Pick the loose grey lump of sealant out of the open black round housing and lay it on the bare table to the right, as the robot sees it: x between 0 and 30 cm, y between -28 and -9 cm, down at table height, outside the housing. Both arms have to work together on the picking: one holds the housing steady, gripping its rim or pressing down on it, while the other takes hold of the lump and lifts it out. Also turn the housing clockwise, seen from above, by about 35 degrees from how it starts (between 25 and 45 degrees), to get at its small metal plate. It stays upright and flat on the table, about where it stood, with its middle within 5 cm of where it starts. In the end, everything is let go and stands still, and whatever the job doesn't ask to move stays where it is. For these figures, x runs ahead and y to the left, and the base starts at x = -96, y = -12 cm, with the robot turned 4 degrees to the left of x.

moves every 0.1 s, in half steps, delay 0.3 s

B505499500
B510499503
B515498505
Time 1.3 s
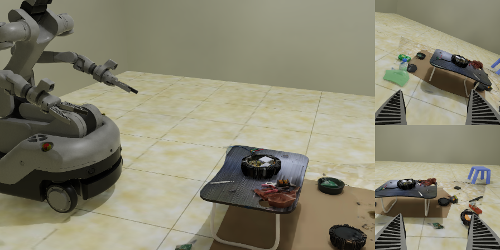C520 R381650672589534470469498405119e236603744 L426656799586540469482467407119e267602834 E500533

B519498506
B521497506
B521497506
B522496506
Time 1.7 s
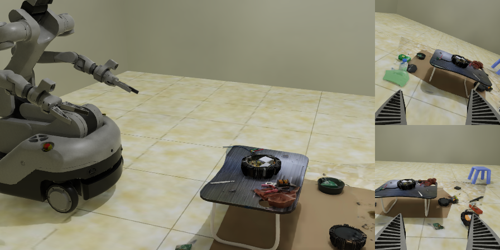C520 R382650671589534470469498405119e238603743 L427656799586540469483467407119e268602833 E500533

B522496506
B522496507
B522496507
B522496507
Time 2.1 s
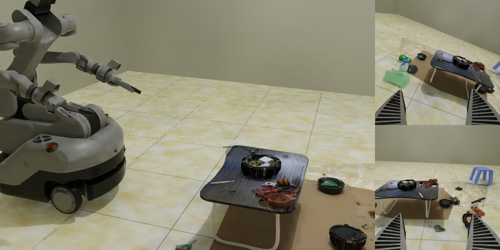C520 R388650670589534472470498404119e242603740 L431656798587540470484467407119e272602830 E500533

B521496507
B521496506
B521496506
B522496506
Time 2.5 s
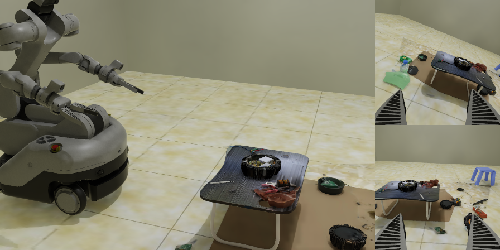C520 R394650669590534473472498404119e247603737 L435656798587540472485467407119e275602827 E500533

B522496506
B522496507
B522496507
B522496507
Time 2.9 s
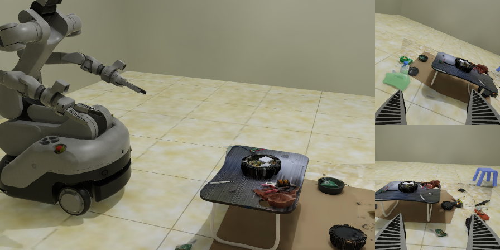C520 R398650668590534474473498404119e251603734 L438656797587540473486467407119e278602825 E500533

B522496507
B522496506
B522496506
B522497506
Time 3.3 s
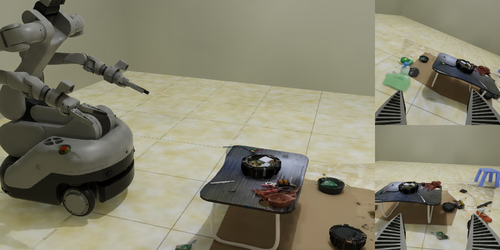C520 R405650666591534475474498403119e256603730 L443656796588540474487467406119e282602822 E500533

B521497507
B521496507
B521496507
B522496507
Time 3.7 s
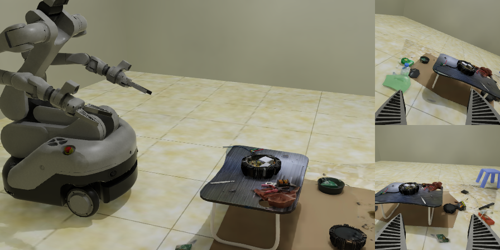C520 R411650665591534476476498403119e261603727 L447656795588540475489467406119e286602819 E500533

B522496506
B522496506
B522496506
B522496507
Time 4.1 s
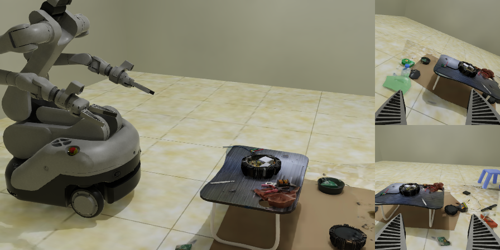C520 R416650664591534478477498403119e266603724 L451656795588540476490467406119e290602816 E500533

B522496507
B522496507
B521496506
B521496506
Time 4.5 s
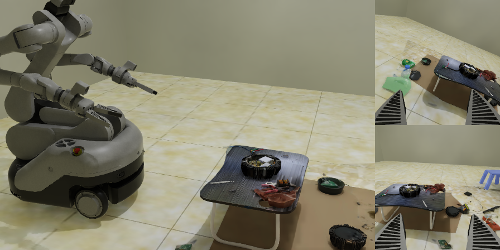C520 R421650663591534479478498402119e271603722 L454656794589540477491467406119e293602814 E500533

B521496506
B522496507
B522496507
B522496507
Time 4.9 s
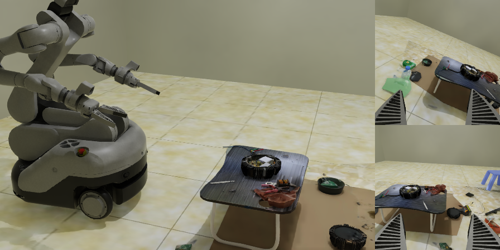C520 R428650662592534480479498402119e276603718 L459656794589540478492467406119e297602811 E500533

B522496507
B522496506
B522496506
B521496506
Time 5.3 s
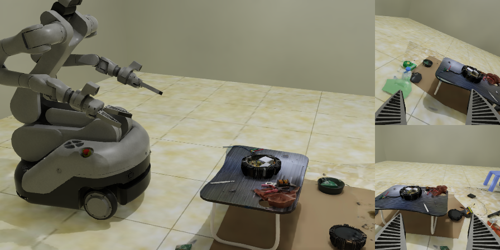C520 R433650661592534481481498402119e281603716 L462656794589540480493467406119e301602809 E500533

B521496506
B521496507
B521496507
B522496507
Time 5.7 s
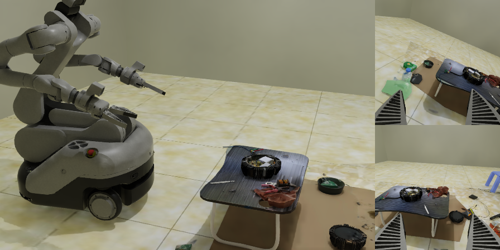C520 R439650661592534482482498402119e286603713 L467656793589540481495467406119e305602806 E500533

B522496507
B522496506
B522496506
B522496506
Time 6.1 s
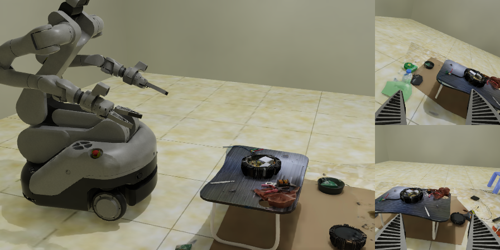C520 R445650660592534484483498401119e291603710 L471656793590540482496467406119e309602804 E500533

B522497507
B522497507
B522497507
B521497506
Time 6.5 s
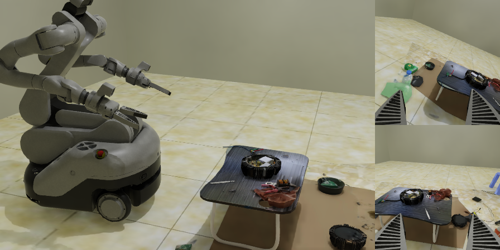C520 R451650659593534485485498401119e297603707 L475656792590540483497467406119e313602801 E500533

B521497506
B521497506
B522497507
B522497507
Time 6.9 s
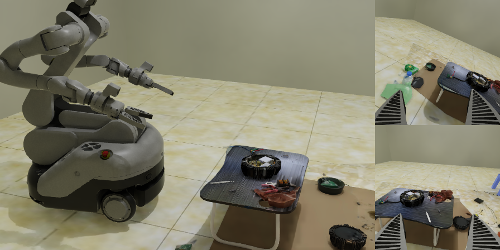C520 R457650658593534486486498401119e302603705 L479656792590540484499467406119e317602798 E500533

B522498507
B522498506
B522498506
B522498506
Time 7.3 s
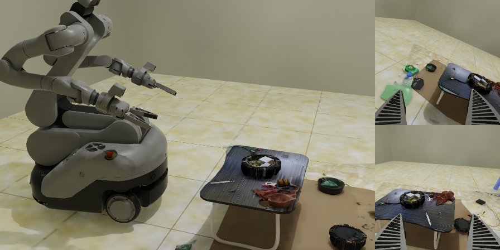C520 R462650658593534487487498401119e307603702 L483656792590540486500467406119e320602796 E500533

B522498507
B522498507
B522498507
B522498507
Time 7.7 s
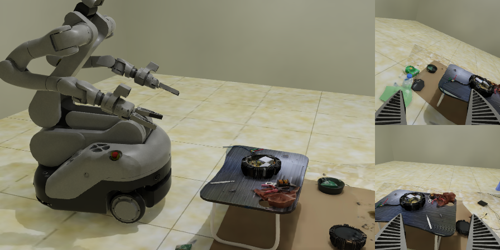C520 R468650657593534488488498401119e312603700 L487656791591540487501467406119e324602794 E500533

B522498506
B522498506
B522498507
B522498507
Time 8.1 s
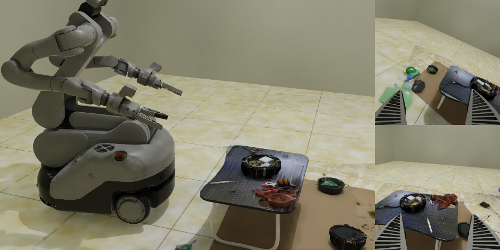C520 R474650657593534490490498401119e317603697 L491656791591540488502467406119e328602791 E500533

B522498507
B522498506
B522498506
B522498507
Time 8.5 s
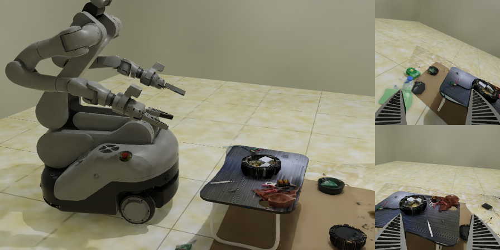C520 R480650657593534491491498400119e323603695 L495656791591540489504467406119e333602789 E500533

B522498507
B522499507
B522499506
B522498506
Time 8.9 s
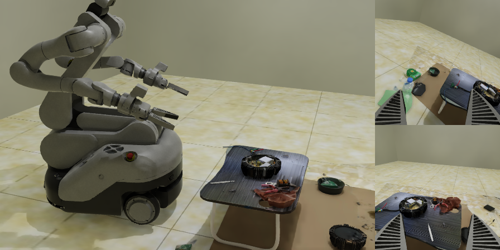C520 R486650657594534492492498400119e328603693 L499656791591540490505467406119e337602787 E500533

B522498506
B522498507
B522498507
B522498507
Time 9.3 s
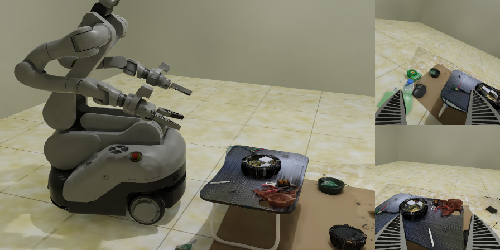C520 R491650657594534493494498400119e333603690 L503656791591540492506467406119e341602785 E500533

B522498506
B522498506
B522498506
B522498507
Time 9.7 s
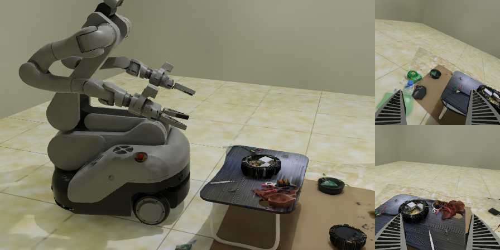C520 R497650657594534495495498400119e339603688 L507656792591540493507467406119e345602783 E500533

B522498507
B522498507
B522498507
B522498506
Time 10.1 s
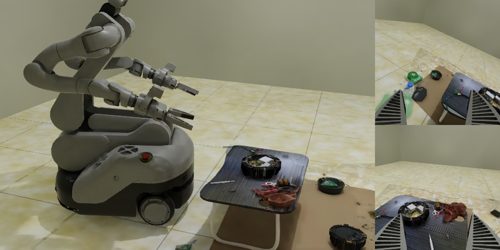C520 R503650657594534496496498400119e344603686 L511656792591540494508467406119e349602781 E500533

B522498506
B522498506
B522498507
B522498507
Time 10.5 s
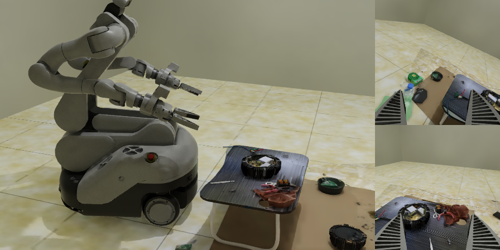C520 R509650657594534497498498400119e349603684 L515656792591540495510467406119e353602779 E500533

B522498507
B522498506
B522498506
B522498506
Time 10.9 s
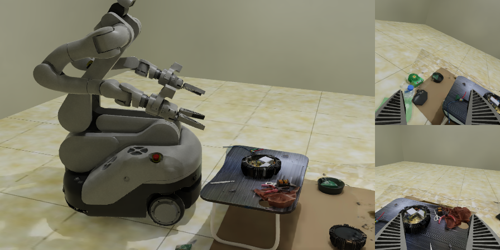C520 R515650657594534498499498400119e355603682 L519656792591540496511467406119e357602777 E500533

B522498507
B522498507
B517499505
B512499503
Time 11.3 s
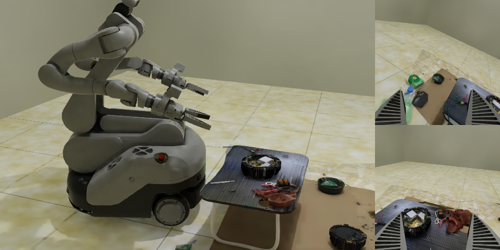C520 R520650657594534500500498400119e360603681 L523656793591540498512467406119e362602776 E500533

B508500501
hold
hold
hold
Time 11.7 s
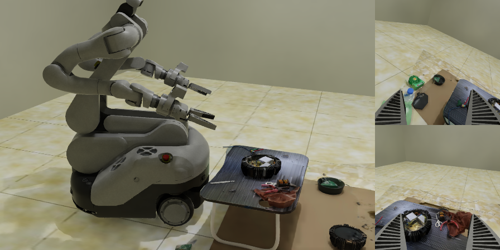C520 R525650657594534500501498400119e365603679 L527656793591540498513467407119e365602774 E500533

hold
hold
R514514508496496508460 L514512478498506502460
R526526516494490518460 L529524456496510506460
R538528519492488520460 L539530441496512506460e533560562
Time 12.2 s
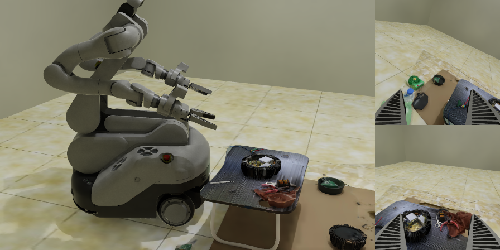C520 R526650657594534500501498400119e366605679 L527656793591540498513467407119e366603775 E500533

R542524523492486520460 L541528441498514506471e537560571
R540522523492486518460 L537530437498516506479
R542520521492486518480 L539526437496514506500
R542522521490486520500 L541528439494514506500
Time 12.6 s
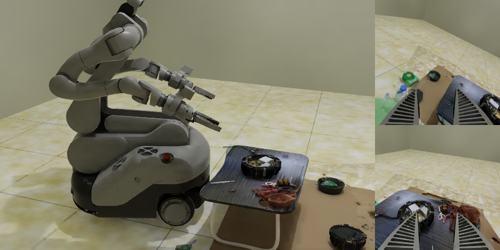C520 R529656660589546504508495400054e374616673 L532661785590544492509465407059e370611780 E500533

R544518519490488518500 L541526441494514504500e561558533
R544518523492486512500 L541528441496514504500e563554533
R530510514496492510500 L525518466500508504500
R526516514494492516500e623486324 L527516464498508504500
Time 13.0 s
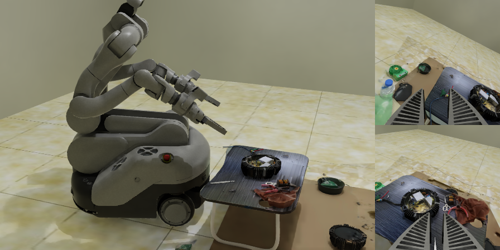C520 R536663664580560509518491402022e394635662 L540667773586547482501463407045e380622787 E500533

R528526522492490524500e663470292 L531522452496512506500
R538534505486488532500e705456281 L539528441496514506500
R544538501483486538500e733444295 L541526441496514506500
R550538491479484542500e747424304 L539526443496512506500
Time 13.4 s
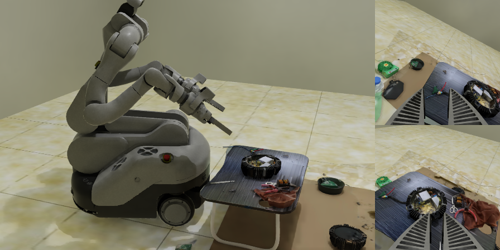C520 R541665670576563514525491404022e409640653 L545671764583550475496461408045e389630790 E500533

R554540483475484546500e755398314 L541526443496508506500
R562536469473486546500e757372328 L541528441496504506500
R567534447469488546500e746364360 L541526443496502506500
R577530427467494542500e725366403 L539528447496500506500
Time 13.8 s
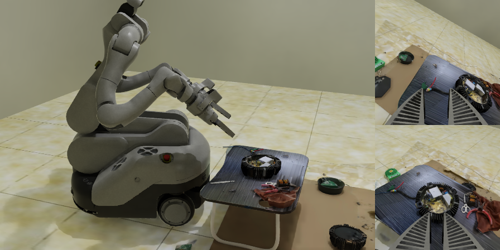C520 R545672679568570520534493406022e427638636 L552677752578552467490458410045e402638790 E500533

R589518421468496532500e693386451 L541530447496500506500
R593504445476496522500e656416494 L541528447496500506500e554516483
R586496477484494516500e630444526 L541526445496498506500e556514485
R572496503490490514500 L543524443
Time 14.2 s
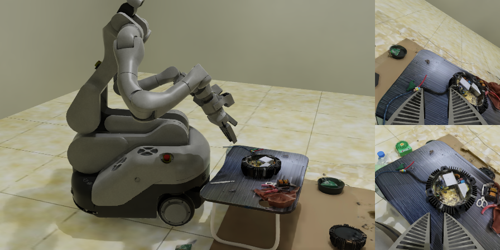C520 R548682683545587519548494413022e458626620 L560683741575555464490455411045e413643786 E500533

R556506517492488516500 L541524445496500504500
R556506517492488516500e602420531 L541526447496500506500
R562500517492488516500e601410537 L543526445496498506500
R568490515492492512500 L541522447498498506500
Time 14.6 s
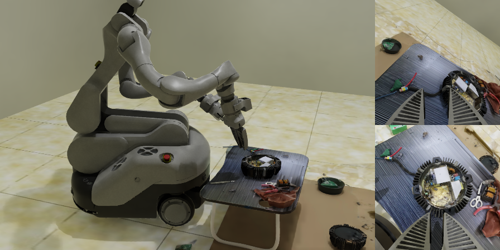C520 R559687680529595512554494416022e483614623 L567689729573557463493452413045e423646782 E500533

R556482513496494504500 L528512468e540504501
R536492511496494506500 L524508474498500502500e534502514
R522506508496494508500 L522514478
R526500510496494506500 L520512476498500502500
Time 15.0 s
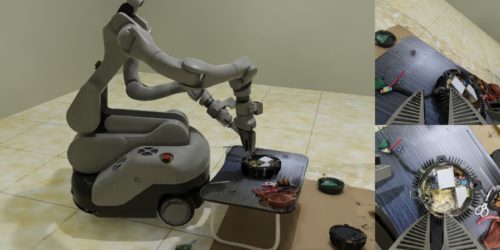C520 R566691683515598509561497421022e499601631 L573694719571559462496450414045e432647776 E500533

R520502508496494506500e532464532 L518508478
R518500508496496506500e528462528 L516506482
R528490510 L512506486e524500514
R524490508500498500500 L510506492500500502500e524500520
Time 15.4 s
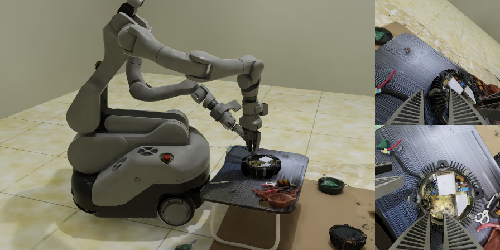C520 R569694684509599507565500424022e506596638 L577697715570560461496448414045e438647777 E500533

R514500502 L510506496
R514500504498498502500e516468516 L510504494
R512500502e518462518 L508504490
R528486510500498498500 L508504490
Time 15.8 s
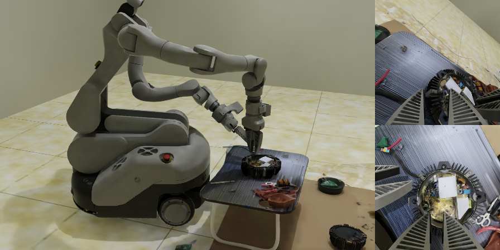C520 R571694685505600506566501425022e510591642 L578698712570560461497448415045e441647778 E500533

R520488508 L508502494500498502500e516500514
R510494502 L506500498e514500516
R506496498e504486502 L506500504
R506496498e504486502
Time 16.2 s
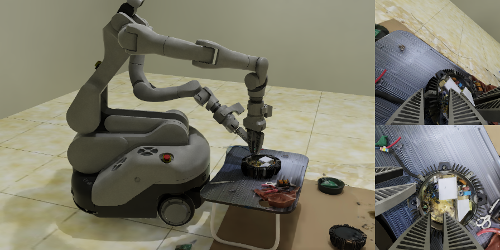C520 R572695686503600505567502426022e512587645 L579699710569560460497448415045e443647778 E500533

R510492504
R506494504
R504498500
hold
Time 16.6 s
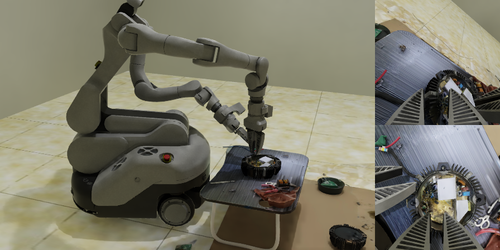C520 R573695686504600505567501426022e512585645 L580699710569561461498448415045e444647780 E500533

hold
hold
hold
hold
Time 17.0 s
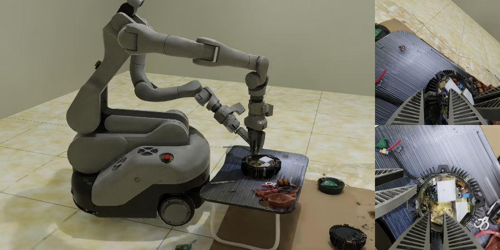C520 R573694686504600505567501426022e512585645 L580699710569561461498448415045e445647780 E500533

hold
R500510502500498502500 L508518498
R502518502 L514532498498498498500
R506516500498496498500 L514528498
R502518500e504492504 L512524498
R498520498e504490506 L514520496
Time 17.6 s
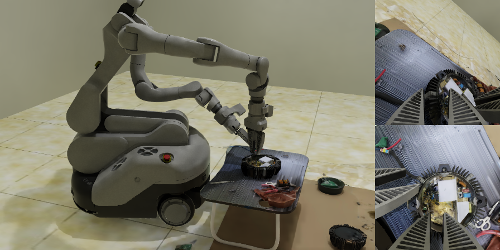C520 R573695686503600505567502426022e513585646 L581701710569561461498447415045e445647780 E500533

R510506506 L512518496
R506504506 L510514498e516498512
R500508502 L508510498e516498514
R498510500 L508510502
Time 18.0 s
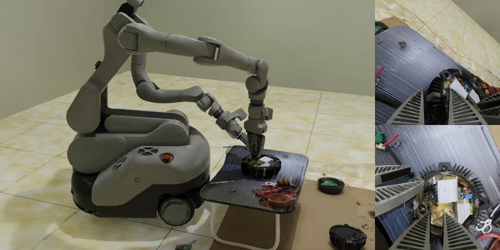C520 R574699686504600504568500427022e513584647 L583706709570560461499447415045e447647780 E500533

R496512500e504492506 L506510500
R496512498e504490506 L506510498
R508500504 L506508496
R506500504 L504506498
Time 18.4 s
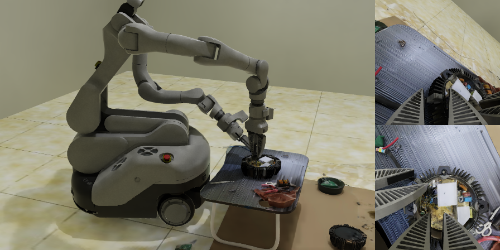C520 R574700687504600504568501427022e513584648 L585708708570560461498447415045e450646782 E500533

L502502500500500500493
L502500500500500500493
L502500500502500500486
L500502502502500500486
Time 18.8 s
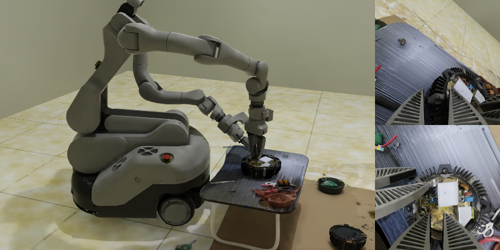C520 R574701687504600504568500427022e514583648 L585710708570560461499447415044e451646782 E500533

L500504504502500500486
L500504506502500500486
L500504504502500500493
L500504504502500500493
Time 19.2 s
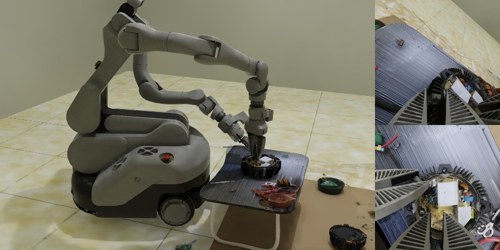C520 R574701687504600504568500427022e514583648 L586709707570560461498447415033e451646781 E500533

L500504504502500500493
L500504504
L500504504
L500504504
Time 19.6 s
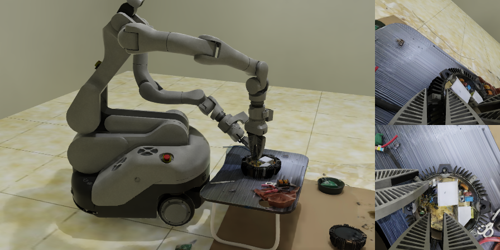C520 R574701687504600504568500427022e514584649 L586709707570560461498447415032e451646781 E500533

L500504504
L500504504
L500504504
L500504504
R500516500500502502500 L500504504
R498530502 L500504504
R496532504 L500504504
R496526504500502500500 L500504504
R498520502 L500504504
R498516504 L500504504
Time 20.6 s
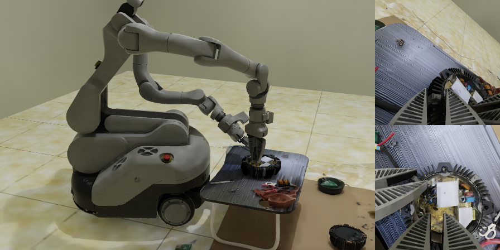C520 R574704687503600504568501427022e514585650 L586709707570560461498447415032e451646781 E500533

R498510506 L500504504
R500510506 L500504504
R504510506 L500504504
R504510504 L500504504
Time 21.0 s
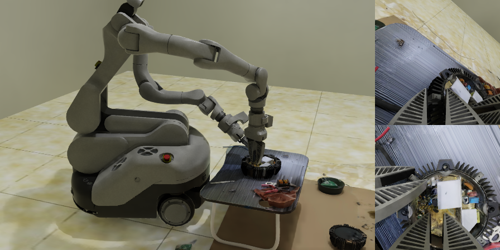C520 R574708687504600504567500426022e513588651 L586709707570560461498447415032e451646781 E500533

R504510506 L500504504
R502508504 L500504504
R500504502 L500504504
Re502492498 L500504504
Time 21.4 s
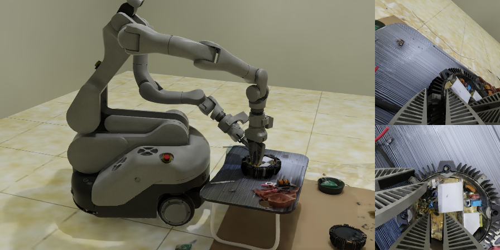C520 R575710688503600504567501426022e513589653 L586709707570560461498447415032e451646781 E500533

L500504504
R506492508 L500504504
R504492506 L500504504
R502496502 L500504504
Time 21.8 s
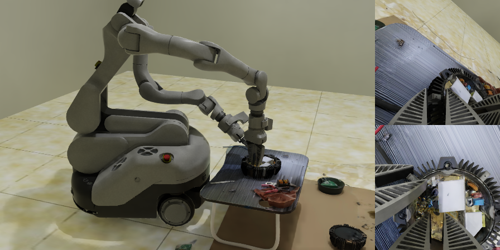C520 R574711687503600503567501426022e513590654 L586709707570560461498447415032e451646781 E500533

L500504504
L500504504
L500504504
L500504504
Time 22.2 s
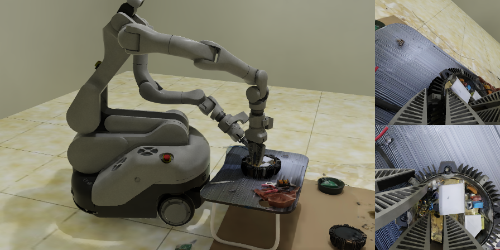C520 R575710688504600504567501426022e513589654 L586709707570560461498447415032e451646781 E500533

L500504504
L500504504
L500504504
L500504504
R500502502 L500504504
R500504502 L500504504
R500506500 L500504504
R502506500 L500504504
R500508500 L500504504
R498510500 L500504504
R498510498 L500504504
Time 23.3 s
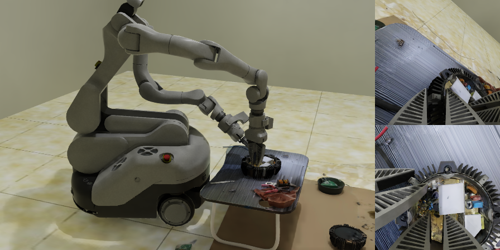C520 R575710688504600504567501426022e513589654 L586709707570560461498447415032e451646781 E500533

R498510498 L500504504
R498510498 L500504504
R500510498 L500504504
R500508498 L500504504
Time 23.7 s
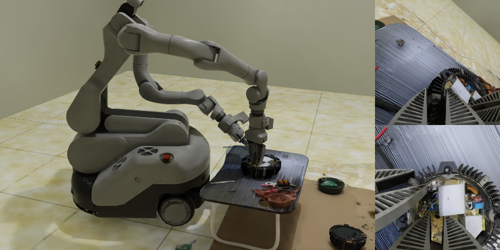C520 R575711689503600504567501426022e513589654 L586709707570560461498447415032e451646781 E500533

R498508500 L500504504
R498510500 L500504504
R500500500 L500504504
L500504504
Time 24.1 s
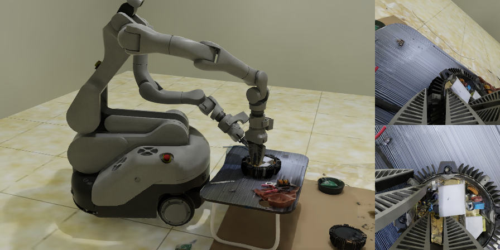C520 R575712689504600504567501426022e513590655 L586709707570560461498447415032e451646781 E500533

L500504502
R500498500 L500504502
R500496500 L498504504
L498504504
R500496498 L500504502
R500498496 L500504502
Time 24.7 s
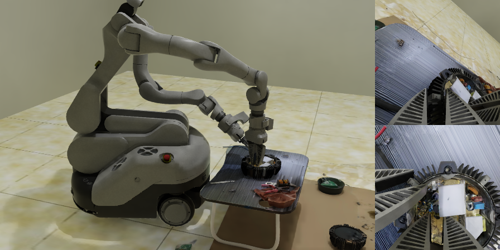C520 R575712689504600504567501426022e513590655 L586709707570560461498447415032e451646781 E500533

L500504504
L500504504
L500504502
L500504502
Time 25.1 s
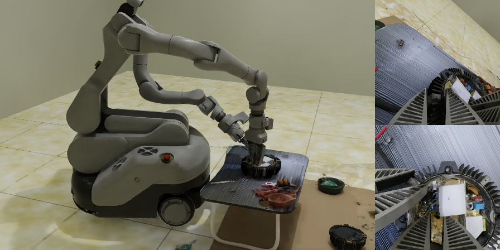C520 R575711688504600504567501426022e513590655 L586709707570560461498447415032e451646781 E500533

L498504504
L498504504
L500504502
R502504502 L500504502
R504506504 L498504504
R502508502 L498504504
R498508500 L500504502
R498508500 L500504502
R498508500 L498504502
R498508500 L498504502
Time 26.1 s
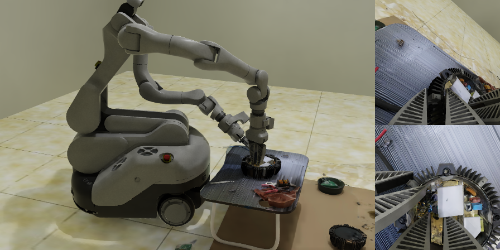C520 R576711689504600504567501426022e513590655 L586709707570560461498447415032e451646781 E500533

R498506500 L500504502
R500504500 L500504502
L498504502
L498504502
hold
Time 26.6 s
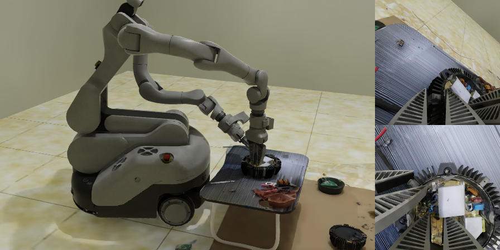C520 R576711689503600504567501426022e513590656 L586709707570560461498447415032e451646781 E500533

hold
R500502498500500500495 L500504502
R500502500500500500495
R500502500500500500491 L498504502
R500502498500500500492 L498504502
R500502500500500500494
R500502500500500500495
R500502500500500500495
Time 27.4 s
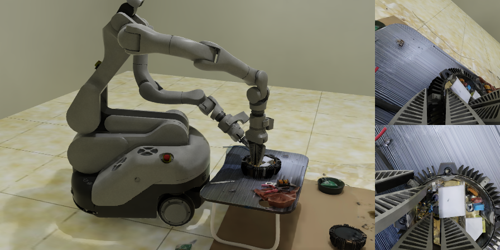C520 R576712689504600504567501426011e513590656 L586709707570560461498447415032e451646781 E500533

R500500500500500500495
R496484496500500500505
R492468494
R492430494
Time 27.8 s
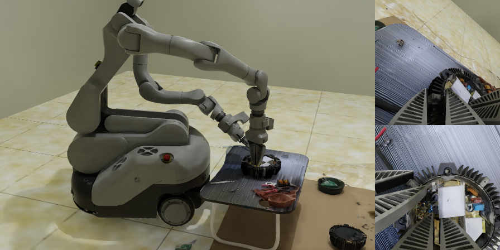C520 R576712689504600504567501426009e513590655 L586709707570560461498447415032e451646781 E500533

R496400494 L500504502
R502428494
R504468496 L498504502
R500492500 L498504502
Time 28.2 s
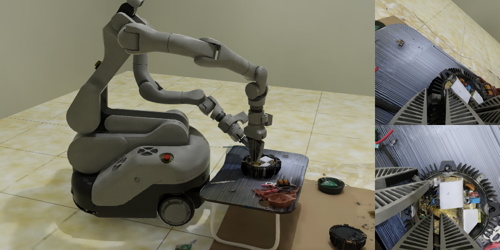C520 R574704688503600504568501426009e514585651 L586709707570560461498447415032e451646781 E500533

R500494502
R500494504
R500494502
R500496504 L500504502
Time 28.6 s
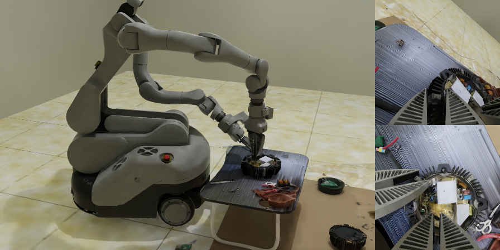C520 R574698687504600504567500426009e514581648 L586709707570560461498447415032e451646781 E500533

L500504502
L498504502
L498504502
R494500482500500500507 L502502502500504500507
R487500462 L506500502500508500500
R481500440 L512500500500516500500
R481502426 L516500498500524500500
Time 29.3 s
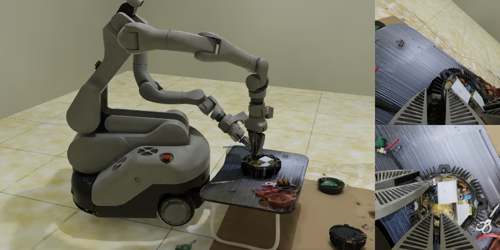C520 R574697687504600504567501426009e514580647 L586709707570560461498447415032e452646782 E500533

R491502448 L512502500500518502500
R489500450 L512500500500516502500
R483500438 L514500496500522500500
R487502450 L512500500500516500500
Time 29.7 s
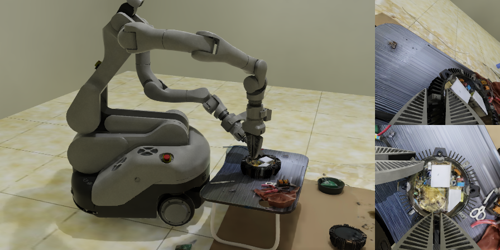C520 R570697677503600504567501426009e511578638 L588709707565560453488447416032e457645787 E500533

R489504452 L514500500500516500500
R483508442 L514500492500524500500
R481528438 L518500492500528502500
R485546450 L518500494502528502500
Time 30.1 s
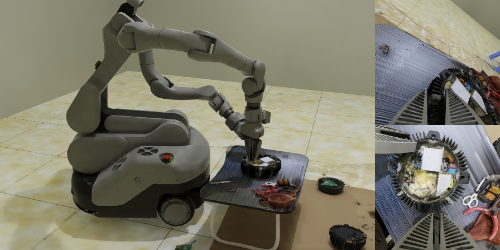C520 R567697667503600504567501426009e507576630 L591709706559560446478447418031e466641792 E500533

R486560462 L518500496502524500500
R484560472 L518500498502520500500
R488552478 L516500500500516500500
R492536486 L512500504500510500500
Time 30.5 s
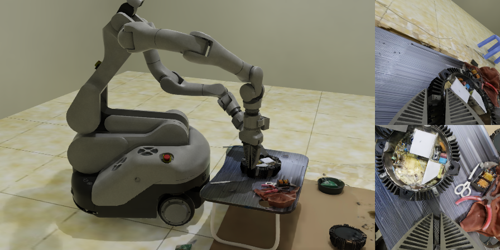C520 R565702657504600504567500426009e503577624 L593709704548560436464447423031e478635797 E500533

R492532490 L510500504502508498500
R494532492 L510500500502508498500
R492534494 L508500500502508500507
R494530496 L508500500500506500500
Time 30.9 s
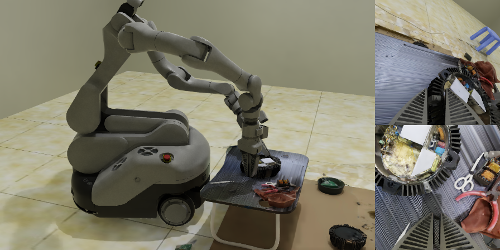C520 R563709654504600504567501426009e502581624 L595709703541560431456446428031e487628798 E500533

R494526496 L506500500500504500500
R494522496 L504500500500504500500
R494520496 L504500500502504498500
R494520496 L504502498500504498500
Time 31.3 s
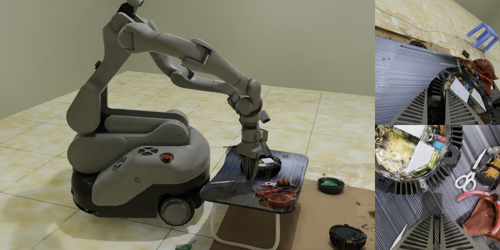C520 R563713653504600504567501426009e502583624 L596708702538560429453447430031e491625797 E500533

R494522496 L504502498500504500500
R494520496
R496514496
R496510496
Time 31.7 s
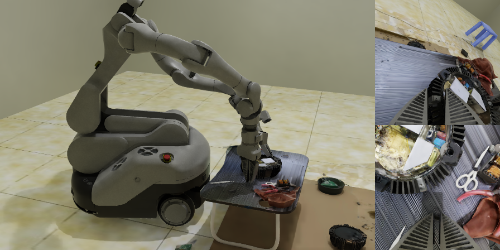C520 R563715653504600504567501426009e502584625 L597708702536560428451447431030e493624797 E500533

R496508498
R496510498
R496510498
R496506498
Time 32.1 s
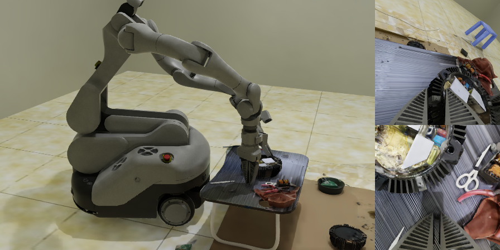C520 R563716653504600504567501426009e502585625 L597708702536560428451447431030e494623797 E500533

R498504498
hold
hold
hold
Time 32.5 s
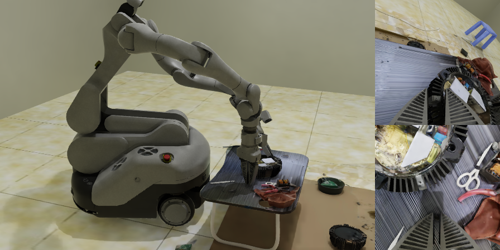C520 R563717653504600504567500426009e502585625 L597708702536560428451447431030e494623797 E500533

hold
R500500500500500500514 L500502500500502500516
R500500500500500500514 L500502500500502500516
R500500500500500500509 L500498498500502500510
L500496496
L500498496
hold
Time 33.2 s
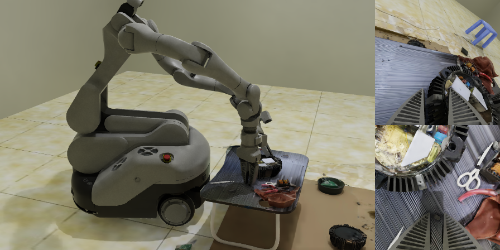C520 R563717653504600504567500426021e502585625 L597709702535560428450447431044e495622797 E500533

hold
R500470500 L492470516
R500440500 L484442532
R502406498 L477426552
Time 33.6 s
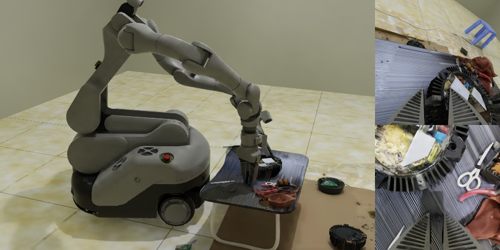C520 R562717653504600504567501426021e501585625 L597709702535560428450447431044e494622797 E500533

R504388498 L471426564
R508424498 L479458544
R510468500e498494496 L488494516
R502494502e498508500 L492506502
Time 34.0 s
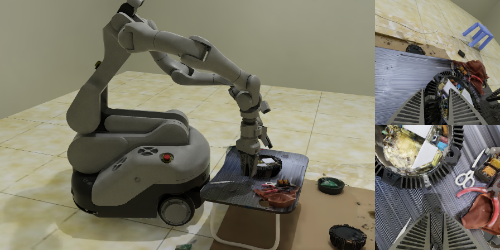C520 R561705653503600504568501426021e501579622 L595696709535560428449447432044e490624804 E500533

R492502498 L496504500
R494502500 L496504500
L496504500
L496504500
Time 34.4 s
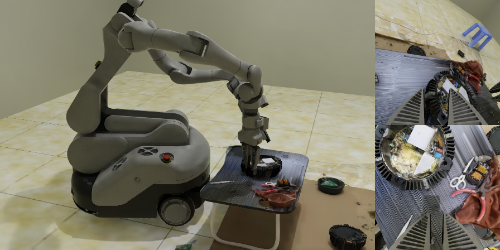C520 R563698653504600504567500426021e500576620 L593692712535560428449448432044e488624808 E500533

hold
hold
hold
hold
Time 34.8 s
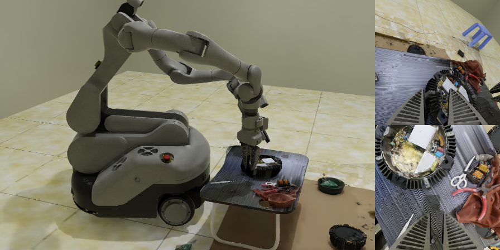C520 R563698653504600504567500426021e500576620 L593692712535560428450447432044e488624808 E500533

hold
hold
hold
hold
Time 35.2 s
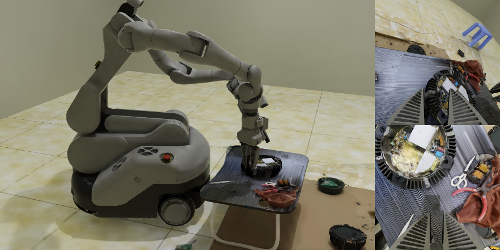C520 R563698653504600504567500426021e500576620 L593692712535560428450447432044e488624808 E500533

hold
hold
hold
hold
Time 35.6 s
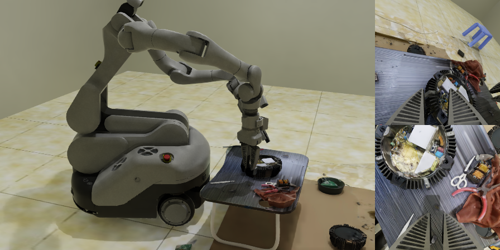C520 R563698653504600504567500426021e500576620 L593692712535560428450447432044e488624808 E500533

hold
hold
hold
hold
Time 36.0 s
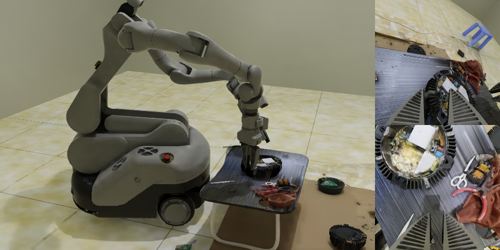C520 R563698653504600504567500426021e500576620 L593692712535560428450447432044e488624808 E500533

done
